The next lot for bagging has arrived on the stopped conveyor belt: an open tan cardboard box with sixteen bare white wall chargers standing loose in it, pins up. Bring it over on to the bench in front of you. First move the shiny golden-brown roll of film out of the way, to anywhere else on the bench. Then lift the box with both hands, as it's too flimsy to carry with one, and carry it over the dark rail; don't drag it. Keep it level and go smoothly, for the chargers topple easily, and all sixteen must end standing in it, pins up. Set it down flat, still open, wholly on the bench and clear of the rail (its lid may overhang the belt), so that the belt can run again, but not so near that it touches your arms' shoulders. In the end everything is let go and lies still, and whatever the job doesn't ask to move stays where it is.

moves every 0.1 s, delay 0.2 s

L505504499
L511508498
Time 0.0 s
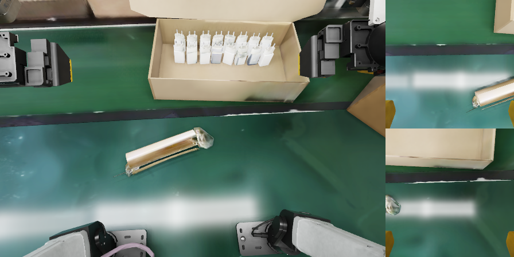C565 R564566310497590544600502503094 L437567305499590544600499505094

L522515496500505500500
L529516493502508501500
L527513492503508501500
L527513492502512501500
L527515493501516501500
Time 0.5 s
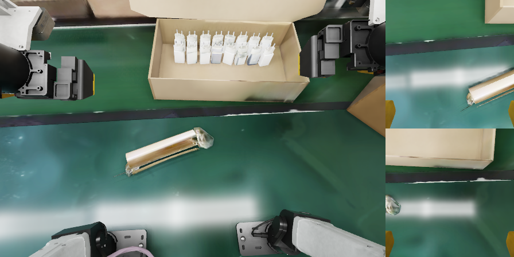C565 R564566310497590544600502503094 L445574304503591541600498497094

L529517494501521501500
L530517494501524502500
L531516494502526501500
L533516494502528500500
L532516493502528500500
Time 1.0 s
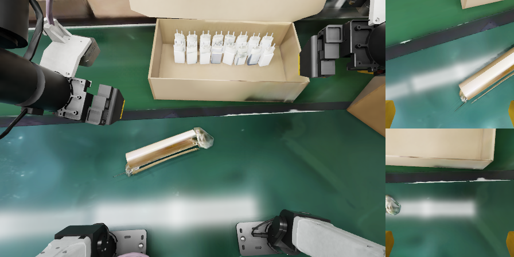C565 R564566310497590544600502503094 L455584301510592538597500474094

L533517493501529500500
L532518493501529499500
L532518494501529499500
L531521494501529499500
L530523495500529499500
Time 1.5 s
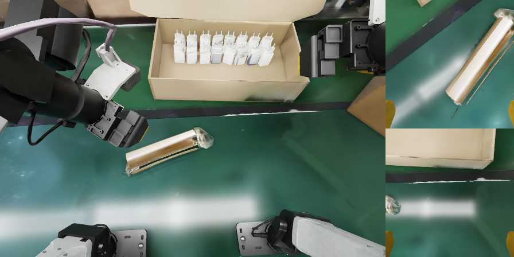C565 R564566310497590544600502503094 L467593299520593531582501443094

L528526494499529499500
L528527494499529499500
L526529494499527498500
L524529495499524498500
L520526495499520498500
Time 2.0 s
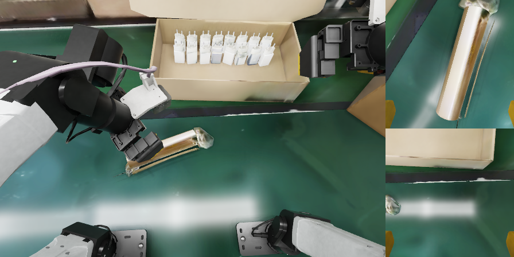C565 R564566310497590544600502503094 L477604297527594521558501419094

L516517495500515498500
L512514496500511497500
L510512498501508497500
L508513498500506497500
L508511497499505497500
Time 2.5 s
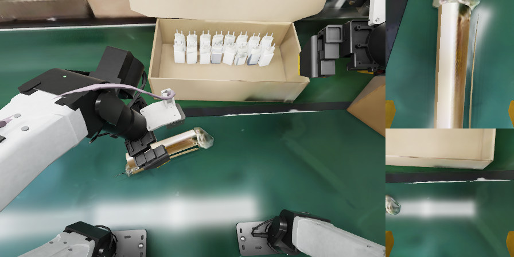C565 R564566310497590544600502503094 L481614296530594514542501409094

L508509498499504497500
L508508498500504497500
L508507498500504497500
L507507498500504498500
L507505498500504497500
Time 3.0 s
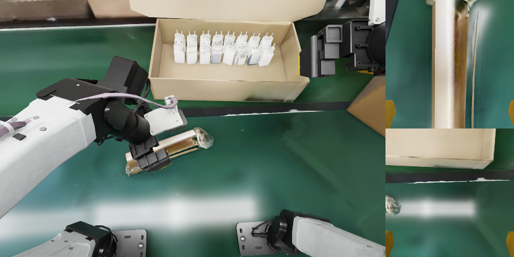C565 R564566310497590544600502503094 L482619295531594513539500408094

L506503498499503497500
L506501499499503497500
L506500499500503497500
L506499500500502497500
L506498500500502497500
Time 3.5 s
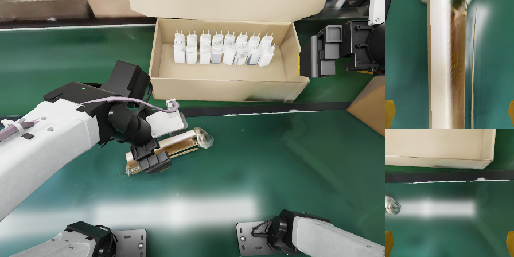C565 R564566310497590544600502503094 L483621295531594512538500407094

L505499500
L504499500
L503499500
hold
hold
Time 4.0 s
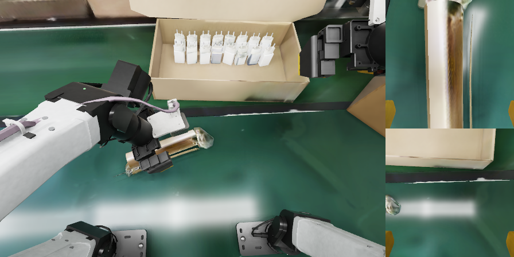C565 R564566310497590544600502503094 L484621295533594512536499407094

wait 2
L499505502
L499510502
L497524502
L495536501498500502500
L495540500497500502500
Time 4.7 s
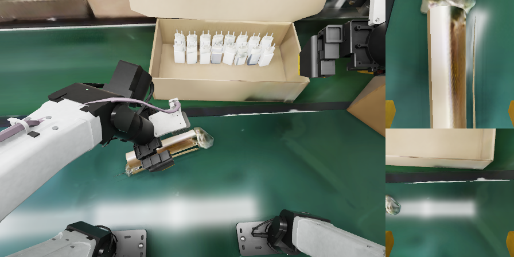C565 R564566310497590544600502503094 L485622296534593513536500407094

L494539499497500502500
L494528499
L493520498
L493510499499499501460
L494506499499499501460
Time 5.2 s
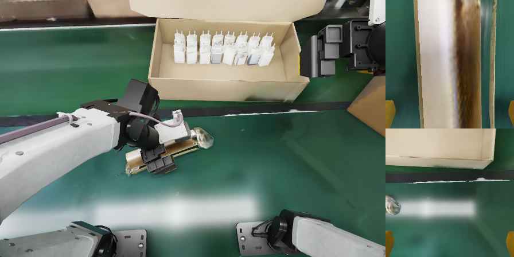C565 R564566310497590544600502503094 L485636297534593512534500406094

L494503499499498501460
L494503499499498501477
L494503499499498501485
L494503500499498501485
L494503500499498501485
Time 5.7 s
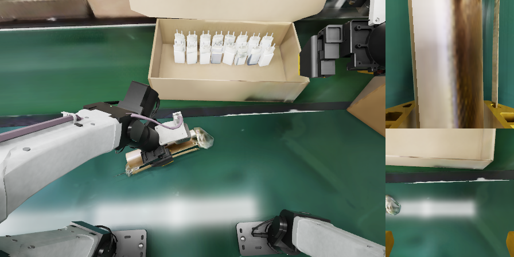C565 R564566310497590544600502503094 L485637297533594511533500406048

L494498499
L495493499
L495480500
L496468501
L500464507504500501490
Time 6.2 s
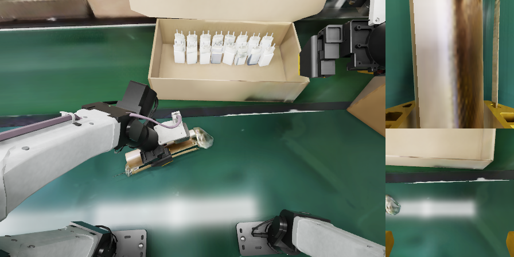C565 R564566310497590544600502503094 L484637296534594510534497406047

L505462517509500498490
L506468519510500497490
L506474515508500498490
L505479513507501498490
L505479513507501498490
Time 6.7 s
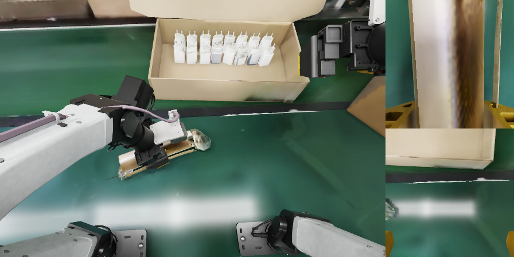C565 R564566310497590544600502503094 L482632294531595506535494407047

L506479514507501498490
L506479514507500498490
L505482512506500498490
L503490506503500499490
L502497501
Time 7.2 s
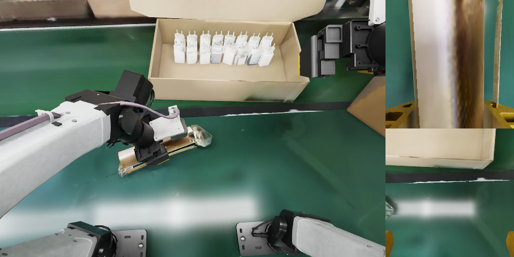C565 R564566310497590544600502503094 L483629296532594510535498406047

hold
hold
L495500499
L488500497
L474500495500498499490
L463500493501496499490
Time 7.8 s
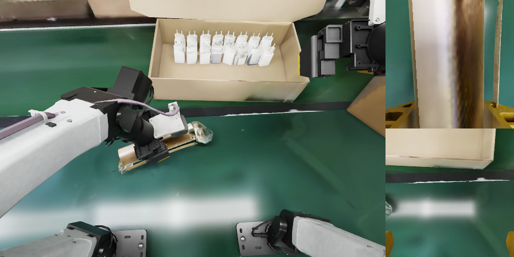C565 R564566310497590544600502503094 L483627297532594511535499406047

L465503489500496499490
L466507483498495499490
L464510481497492498490
L461510481497489498490
L461509481497488498490
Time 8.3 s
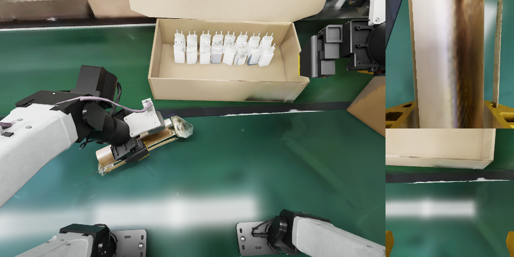C565 R564566310497590544600502503094 L468624297530594517545502411047

L462509481497488497490
L465509482497488497490
L466509482498488497490
L467509482498488496490
L468509482498488496490
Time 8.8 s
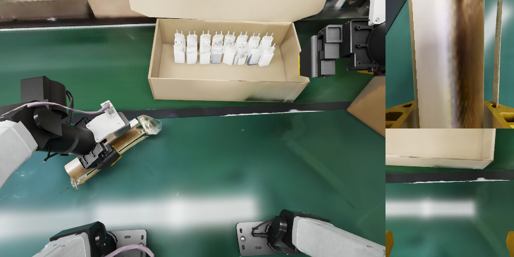C565 R564566310497590544600502503094 L449624294524594523564503423047

L469510483498488496490
L469510484498488496490
L469509485498488495490
L468509486498489495490
L466506490499490496490
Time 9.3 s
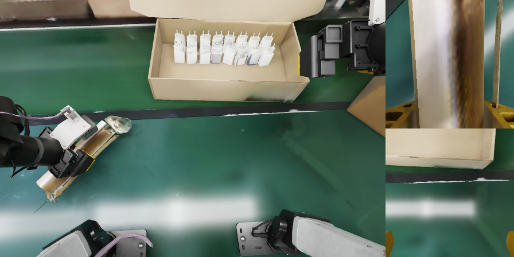C565 R564566310497590544600502503094 L431625289518594529579503439047

L463503493501491496490
L475503496501494497490
L476505496501498496490
L474507495501499496490
L468509494501499497490
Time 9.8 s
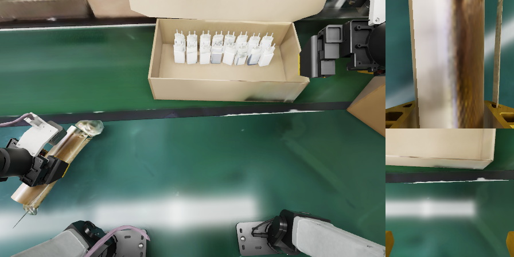C565 R564566310497590544600502503094 L416625285514594530588501453047

L479507496501501497490
L488513499502502497490
L493519500502503497490
L495522499502502496490
L498522498501501496490
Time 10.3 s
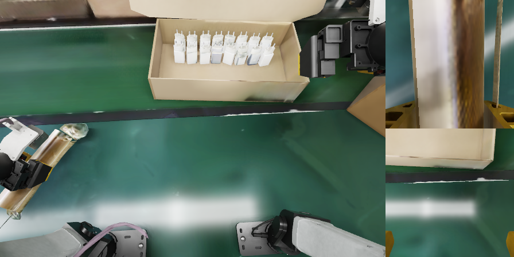C565 R564566310497590544600502503094 L406627283514595530589501455047

L500520498501501496490
L504517497501501495490
L507518496500501494490
L508519497500500495490
L509520497500500495490
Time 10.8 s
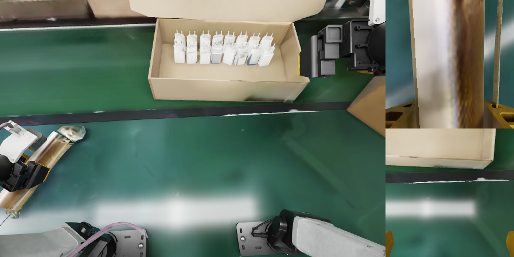C565 R564566310497590544600502503094 L402631283513594530589503454047

L511522495500500494490
L513521494499500493490
L513518494499500493490
L512515495500500493490
L512514495500500494490
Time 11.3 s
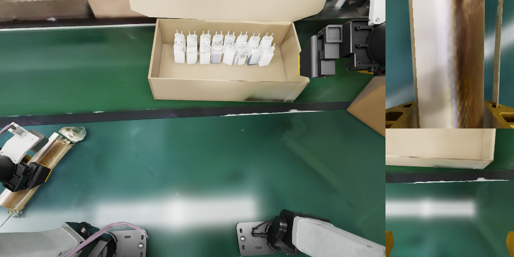C565 R564566310497590544600502503094 L401634284512594531589504454047

L512514495500500494490
L511511496500500495490
L506506498500500497490
L502502500
L502502500
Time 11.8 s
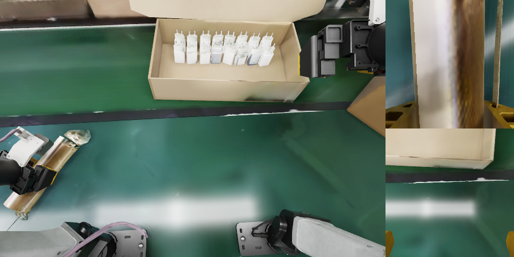C565 R564566310497590544600502503094 L403637282516594530589500454047

L502502500
L502501500
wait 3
R501501501 L501500500500500499533
R501502503 L501500500500500499533
R503505507 L502494501500500500521
R504508512 L502489501
R506513517 L504475505
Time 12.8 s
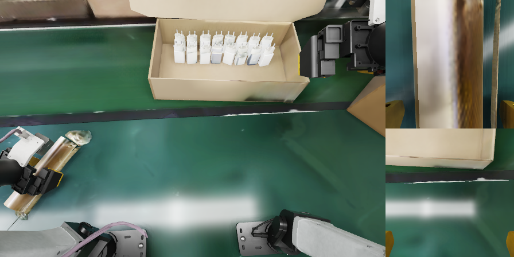C565 R564566310497589545600502503094 L404637283518593532589499454078

R508516518 L504461510
R507516514 L497458515501500506500
R506516514 L495454519502499507500
R506517516500499500500 L500454518501498505500
R507518519 L502450519501497505500
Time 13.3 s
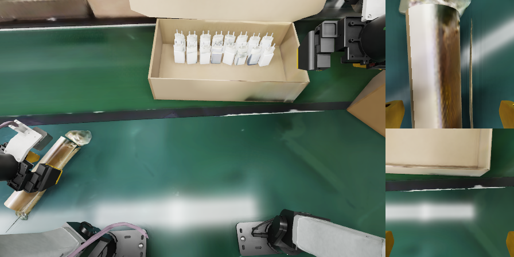C565 R567570316497589545600502502094 L408630284521593530588495453078

R505516511 L497461515502497506500
R505516512 L501463518502495506500
R507516515500500501500 L507463520501495504500
R508519519 L511458525502494504500
R508522519 L512459529503492505500
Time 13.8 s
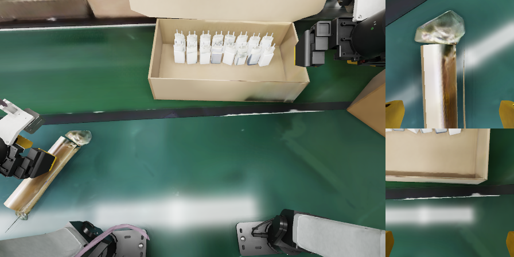C565 R569573323498588547600501501094 L411617290521593530588495453078

R508522519499499501500 L516464531503490504500
R508520518 L517468530503489503500
R507520517499500500500 L518474531503488503500
R507520518 L519479534503487504500
R508521518499500500500 L519481537504486504500
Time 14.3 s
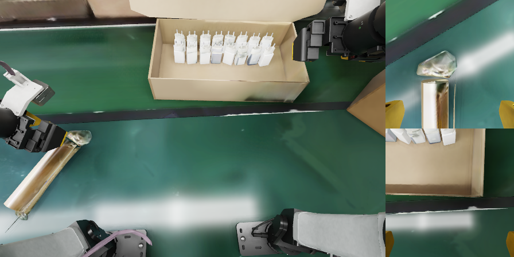C565 R573579331498587549600502500094 L420608301521592533590496456078

R509522518499500500460 L518483536504485504461
R509522518499500500460 L517485536504484504461
R509522517499500501467 L517488537503484504481
R506518511498500501485 L508489526502486503500
R506517511499500501493 L507492527502486503500
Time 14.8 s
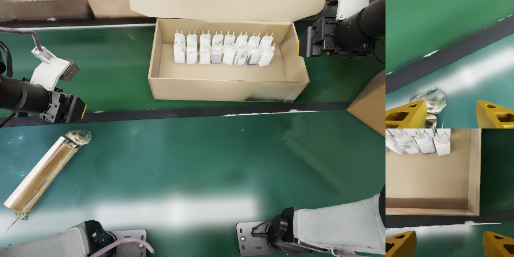C565 R576585339499586551600501499050 L432606315518590539593497464040

R506517515 L510492532503487504500
R508519518 L517492539504487504500
R506517512 L509491528503488504500
R507513514500500500500 L508490528503487504500
R508509518 L510489534504487504500
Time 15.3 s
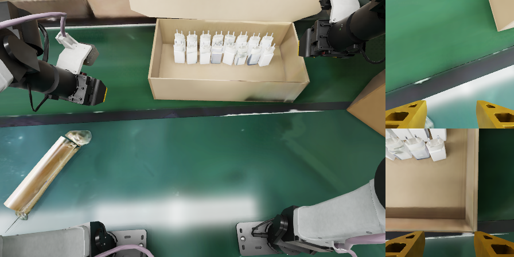C565 R578591345499587550600502498040 L441607326516589542596497472040

R509512521503500500500 L516489542505487504500
R508509516 L510490530504488504500
R507509516 L509489530505487504500
R508508518502500500500 L511488535506486504500
R509510523 L517488543507486504500
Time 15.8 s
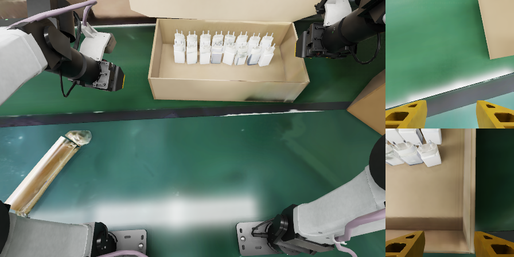C565 R581596350500586550600502498040 L449608336513589544598496479040

R507508516 L510490531505488504500
R508508517 L510489531505488504500
R509507520503500500500 L512487535506489504500
R511509524503500499500 L518487542507489504500
R508509516 L512489531506490503500
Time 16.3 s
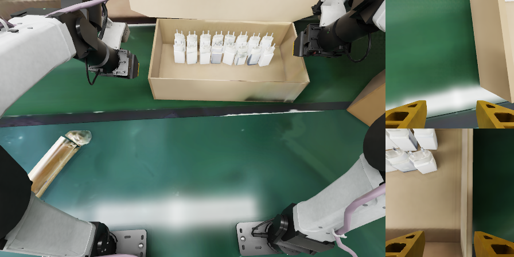C565 R583600356500586551600502497040 L457609347509588547599496487040

R508509516 L511489532505491504500
R509507518 L512487534505491504500
R510507520 L514487535505492504500
R508508517 L514490528504493504500
R506505512 L506490520504493504500
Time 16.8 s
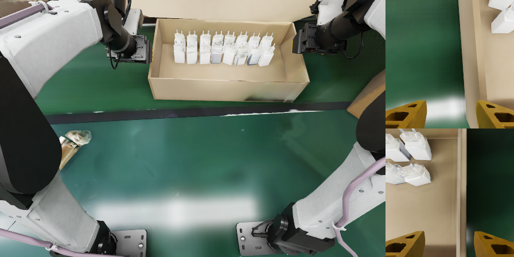C565 R585604363500586552600502497040 L466609359508586550600496492040

R505503510 L504489518504494504500
R506501510 L503488517503494504500
R506502510 L504489517503495504500
R505503509 L505490515504495504500
R505503507 L504490514504495504500
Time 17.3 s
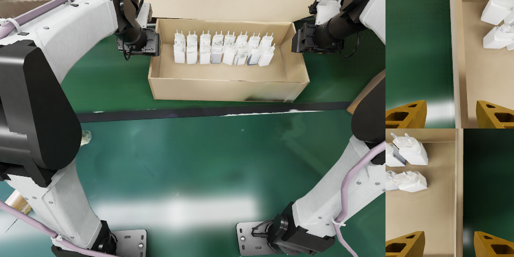C565 R586606366500586552600502497040 L470609365507586550600496493040

R504502508 L503489513504495505500
R505501508 L503489513503495505500
R505502508 L502490513503495504500
R504502507 L501490512504495504500
R504501506 L499490509504495504500
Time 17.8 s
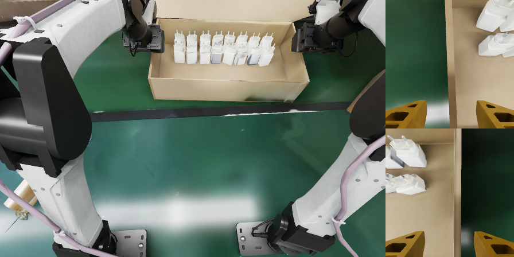C565 R587607367500586551600502496040 L473610369507586550600496494040

R504501506 L499489507503496504500
R503500506 L499489507503496504500
R504501505 L498489507504496504500
R503501503 L498490506504496504500
R501501502 L498491505503496504500
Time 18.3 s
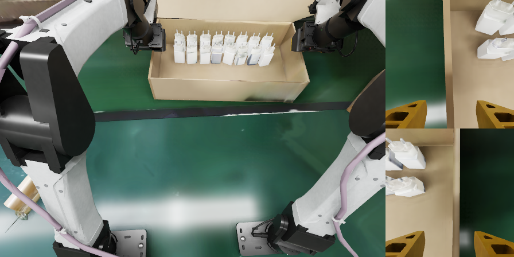C565 R587607368501585552600501497040 L473610370506586550600496494040

L498492504503497503500
L497495502501498502500
L497500500
hold
hold
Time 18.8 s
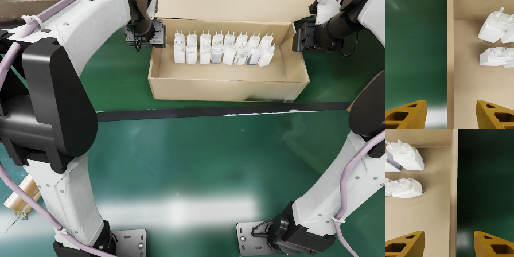C565 R588607368500585552600501497040 L473607371502585553600500497040

L500502499
hold
hold
hold
R500503502 L500504502
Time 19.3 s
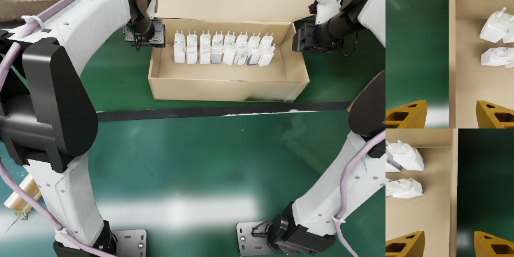C565 R588607368500585553600501497040 L473607371501585553600500498040

R500507503 L500508503
R501518507 L501518508
R502528509 L502527512
R501537509 L501534513
R501542507497501502500 L501538511
R500536502496501502500 L500532506
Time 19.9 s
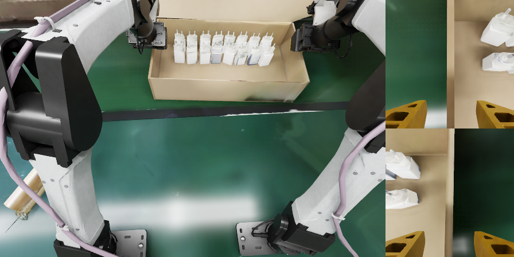C565 R589611373501583555600500497040 L474612374501584554600500498040

R498530497496501502500 L499526503
R497520494496501502482 L499516499499501500482
R497513493497501501482 L499511498499501500482
R498511493497501501491 L498510496498501500491
R498511492496501502500 L498510495
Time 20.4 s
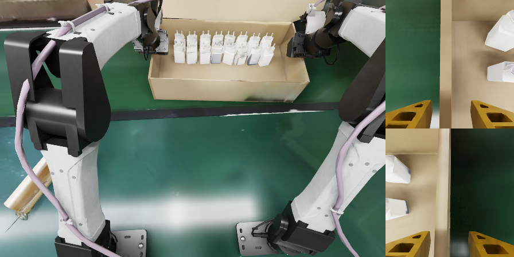C565 R590620376501583555600500497026 L474620378501584554600500498027

R498511492496501502500 L498510495
R497511492496501502500 L498510495
R497511492496501501478 L499507496499501500477
R498508494497501501478 L499504498499500500477
R501505496498501500493 L500501499500501499493
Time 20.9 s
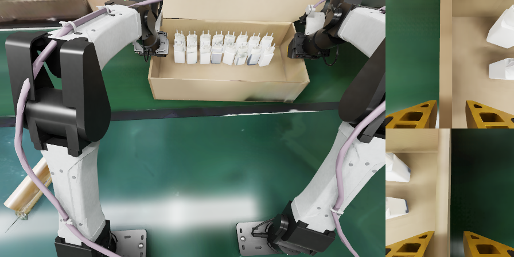C565 R590621376500584555600501498014 L474622377501585553600501498015

R501505496498501500493 L501501499500500500493
R500505496498501500493 L501501499500500500493
R500502496 L500498499
R500499496 L500495499
R500490497499500500493 L500487499
R500481498501500500493 L500478499502500500493
R500473498 L501470500
R500465498 L501462500
R500463499 L501459502503500500493
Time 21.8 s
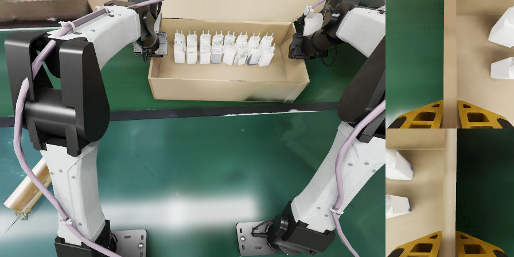C565 R589621375501584554600501497007 L474622377501585553600500497007

R501460500503500500493 L502457505505501500494
R502461500504501500493 L503458508507501500493
R502461500505501500493 L503460509508502500493
R503461500505502500493 L503461510508502500493
R503461500505502500493 L503461510508502500493
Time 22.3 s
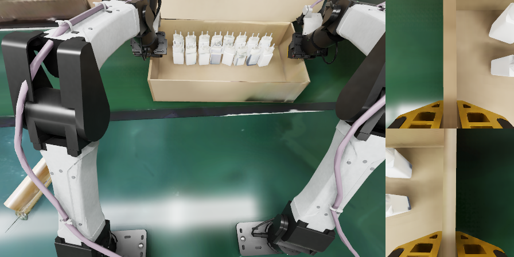C565 R589621375499586551600502499007 L473621375500588548600500499007

R503461500505502500493 L503461510508502499493
R503461500505502500493 L503461511508502499493
R503461500505502499493 L503463511509502499493
R503462502507502499494 L504466513510502499494
R504463504507502499493 L504469513510502499493
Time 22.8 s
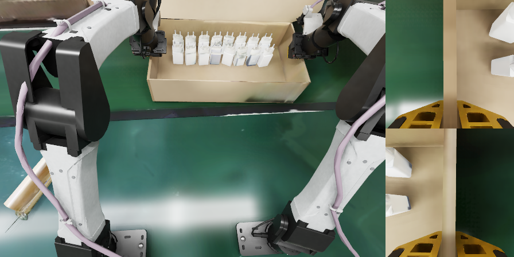C565 R588621374499587550600502499007 L473620374499588547600501499007

R504464505508501498493 L503471511509501499493
R503466508508500498494 L503475509508500498494
R502469510509499498493 L502479507506499498493
R501473510508498498493 L501482504505498498493
R500479508507498499493 L499485501503498499493
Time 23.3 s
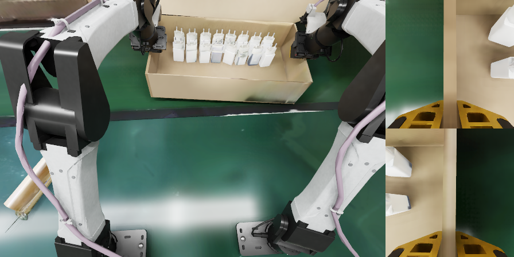C565 R589618372500588548600503495007 L473616376501587550600502496007

R499486507505498499493 L499491499502498499493
R499494505503498499493 L499498498
R499499504 L499504498
R500502503 L499507497498498499493
R500502502 L499507497498498499493
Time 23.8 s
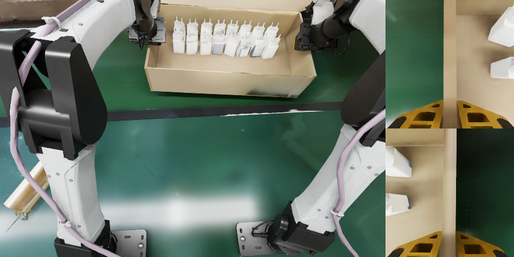C565 R589612374500585553600503495007 L474610378501583555600501496007

R500502502 L499507497498498499493
R500502502 L500507497498498499493
R500502501 L500507497497498499493
R500502501 L500507497497498499493
R500503500 L499507497
R500503500 L499506498
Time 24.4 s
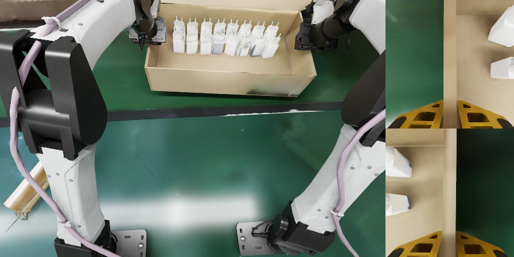C565 R589611374500584554600502496007 L474610378501583555600501496007

R500503500 L500506498
R500503499 L500505499
R501503499 L500504500
R501503499 L500504500
R500503499 L500503501
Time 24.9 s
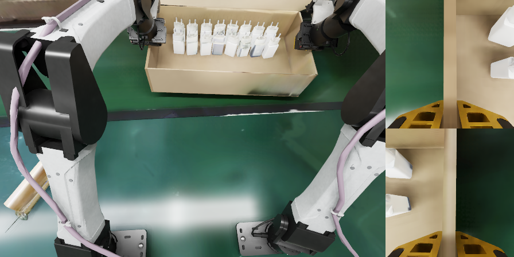C565 R589611374500584554600502497007 L474611377501584554600501497007

R500503499 L500503501
R500503499 L500503501
R501503499 L500503501
R501503499 L500503501
R500503499 L500503501
R500503499 L500503501
R500503499 L500503501
R500503499 L500503501
R500503499 L500503501
R499503495 L499503497
R498503492 L497503493
R494503480 L493503481
R490501469 L489502469
R486493460499499501493 L485492458
R483483462503499501493 L482480457504499500493
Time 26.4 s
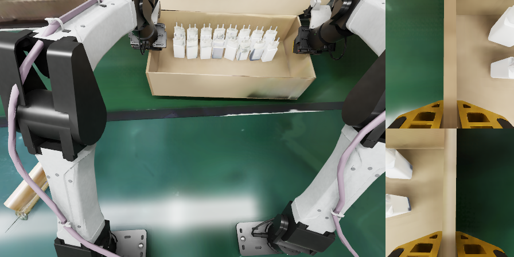C565 R589615372501585553600501496007 L473616374502586552600500497007

R482478466505499501493 L480474460506499501493
R481481466504498502493 L480477460505499501493
R480489465502498502493 L479483457504498501493
R479496463501498502493 L478490455502498501493
R482499471 L480492464
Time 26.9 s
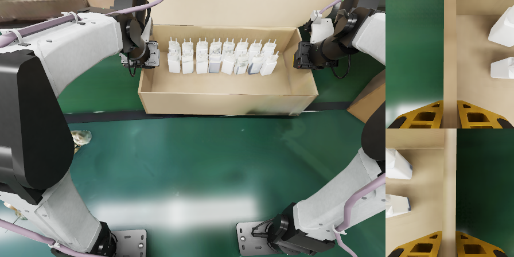C565 R585613357501585553600500498007 L469614358502585552600499498007

R482499471 L481492465
R482497470501498502493 L480492462502498501493
R480497464 L478493455502498501493
R484497472 L481493465502498501493
R484498472501498502493 L482495465
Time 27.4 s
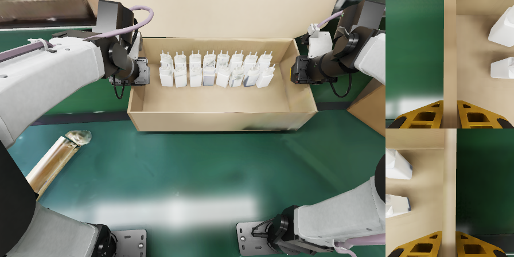C565 R580613344500585553600500500007 L464614342500586552600499501007

R484501469 L482497463502498501493
R482503463499498502493 L479500455
R484503470 L482499464
R484503469 L482500464500499501493
R484506465498499502493 L482502461
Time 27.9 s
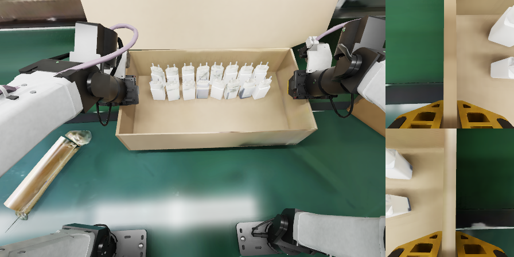C565 R574611332498584555600500503007 L459612327499585553600499503007

R482508459497499502493 L480505454499499501493
R486508467497499501493 L483505463
R487508467497500501493 L484505465
R486510462497500501493 L483506462
R484511455496500501493 L481508455498500501493
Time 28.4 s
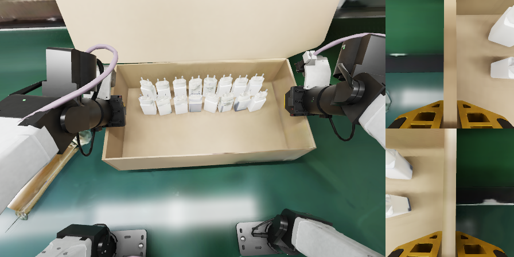C565 R569609321497583556600500505007 L454611313498584555600499506007

R489510466496500501493 L486508467
R490510469496501501493 L487508471
R489512469496501501493 L486509471
R489514465495501501493 L485511467
R492514471495501501493 L488511474
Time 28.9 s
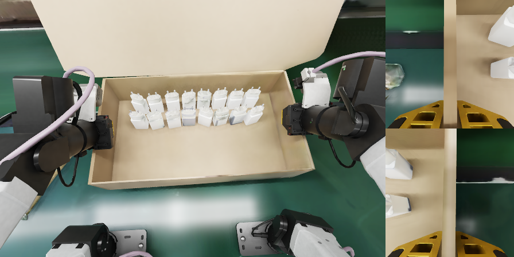C565 R564609308496582557600500506007 L449610300497583555600499506007

R494516478495501501493 L491514480
R495520481495501501493 L492517484
R495522482494501501493 L492519484496501501493
R496521483494501501493 L493518486496501501493
R496519484494501501493 L494517487496501501493
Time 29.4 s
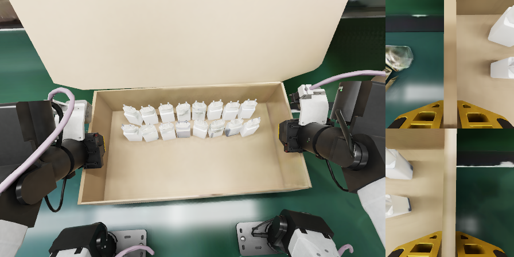C565 R561610300496581558600501506007 L446611292497583556600499506007

R498517487494501501493 L495516489497501500493
R498518489494501501493 L496517491496500500493
R498520490494501501493 L496519492496500501493
R499522490494501501493 L496520493496501501493
R499519492495501501493 L496517494497500501493
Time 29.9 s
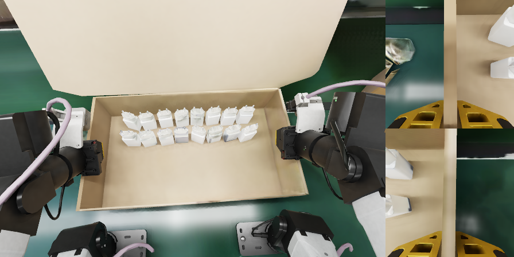C565 R560612297496582558600501506007 L445613289497583556600499506007

R499514494496501501493 L496512496
R499511495496501501493 L496510497
R499511495496501501493 L496509497
R499511495496501501493 L496510497
R499511495496501501493 L496510497
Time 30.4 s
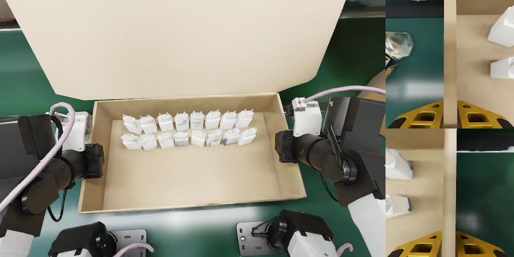C565 R560614296496582556600501506007 L445615288497584555600499506007

R500510495496501501493 L497508497
R500507496497501501493 L497505499
R500505497497501501493 L497503500
R500505497497501501493 L497503500
R500505497 L497502500
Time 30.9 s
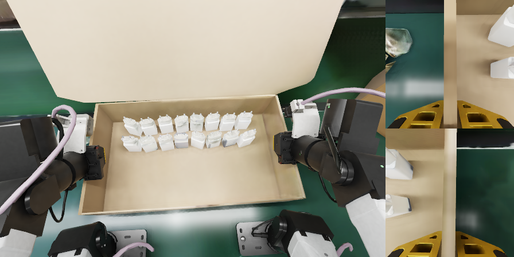C565 R560616296496583556600501506007 L444617288498584554600499506007

R499505497 L498502500
R499505498 L498501500
R500505497 L498501500
R500504497 L498501501
R500503498
R500503498
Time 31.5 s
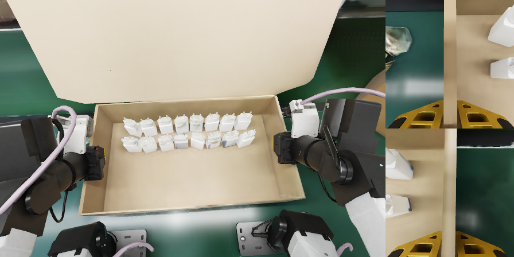C565 R560616296496583555600501507007 L444617287498585553600499506007

R500503498
R500503498
R500503498
R500503498
R500503498
R500503498
R500503498
R500503498
R500505498 L499503501
R500508498 L499505501
R500513498 L499510500
R500516498 L499512500
R500515498 L499511500
R500512498 L499509500
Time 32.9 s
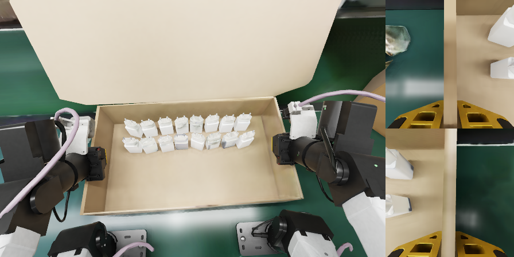C565 R560618296496584555600501506007 L444620288498585553600499506007

R500508498 L499505501
R500505498 L499503501
R500504498 L499502500
R500504498 L499502500
R500504498499501500529 L499502500500501500529
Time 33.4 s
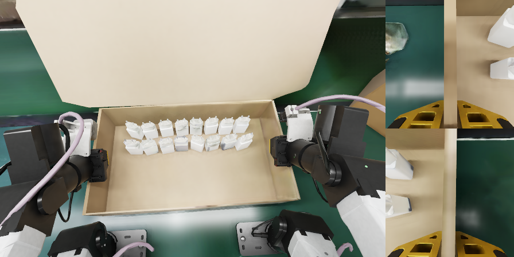C565 R559621295496584554600501506007 L444622288498584554600499506007

R500504498499501500529 L499502500500501500529
R500503498499501500519 L502506495496502501520
R500504497 L506511491493504501500
R500504497 L505510492494504500500
R500504497 L504507494496504500500
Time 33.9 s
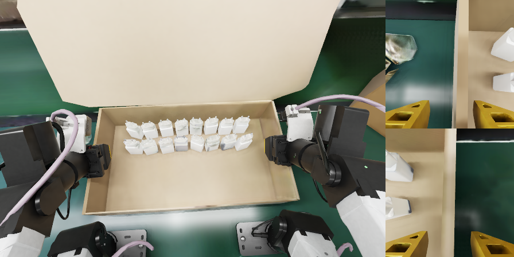C565 R560621296496583555600501506034 L442620290496581558600499509035

R499498497 L504499496497504501500
R499491497 L503493497498503501500
R500472499 L501472501
R500451505 L500454504
R501437511506500500540 L500443507503502501540
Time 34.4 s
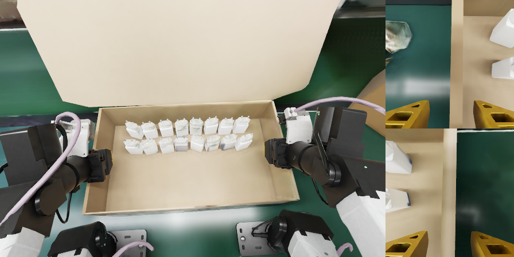C565 R559622293496586551600501506034 L443621287497585553600499508035

R501436510506500500540 L500443506503502501540
R500450507504500500537 L500457505502502501537
R500462506504500500519 L499470505502501501519
R500480504502500501509 L499486503501501501509
R500488504 L500493502
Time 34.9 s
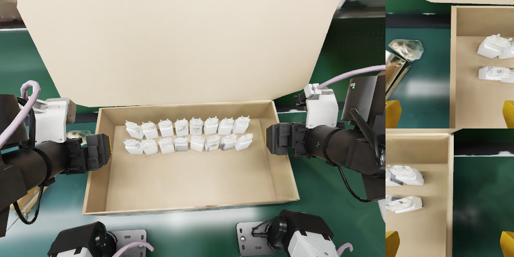C565 R560602294496584554600500506088 L443601287497584555600499508088

R499491503 L500497501
R499491503 L500497501
R499490503 L500496502
R499490503 L500497502
R499492503 L500497501
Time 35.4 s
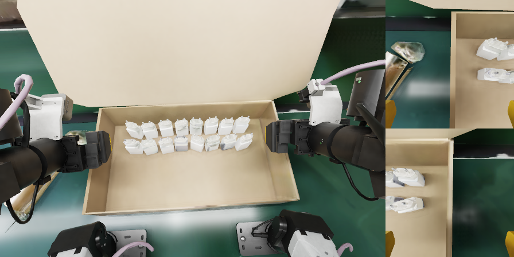C565 R560600295496584554600500506092 L443599288497583555600499508093

R499496501
R499499500
hold
hold
hold
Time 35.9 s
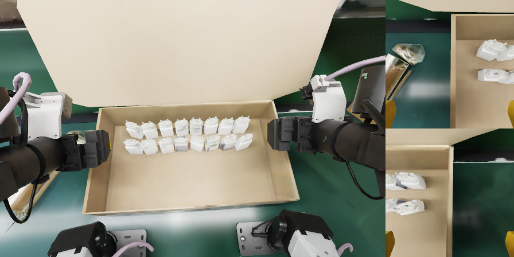C565 R560598295496583555600501506092 L443598288497583555600500507093

hold
hold
hold
hold
hold
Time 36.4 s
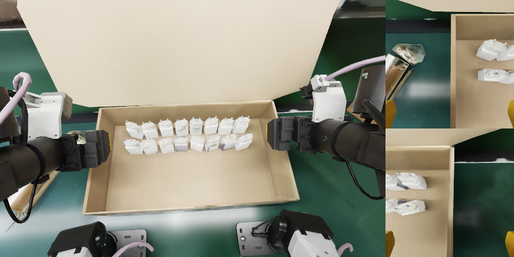C565 R560598295496583555600501506092 L443598288497583555600500507093

hold
hold
hold
hold
hold
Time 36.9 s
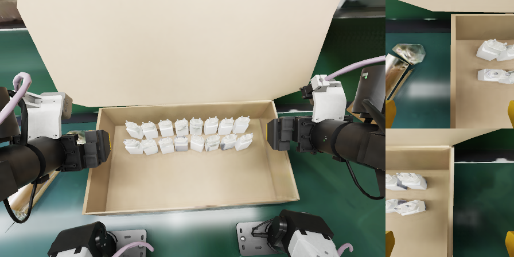C565 R560598295496583555600501506092 L443598288497583555600500507093

hold
hold
hold
hold
hold
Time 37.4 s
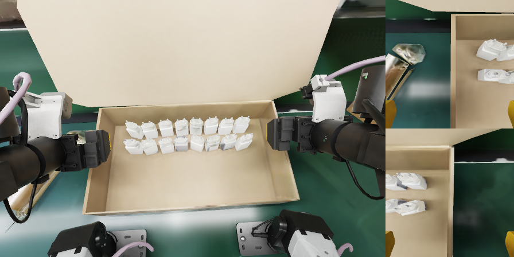C565 R560598295496583555600501506092 L443598288497583555600500507093

done
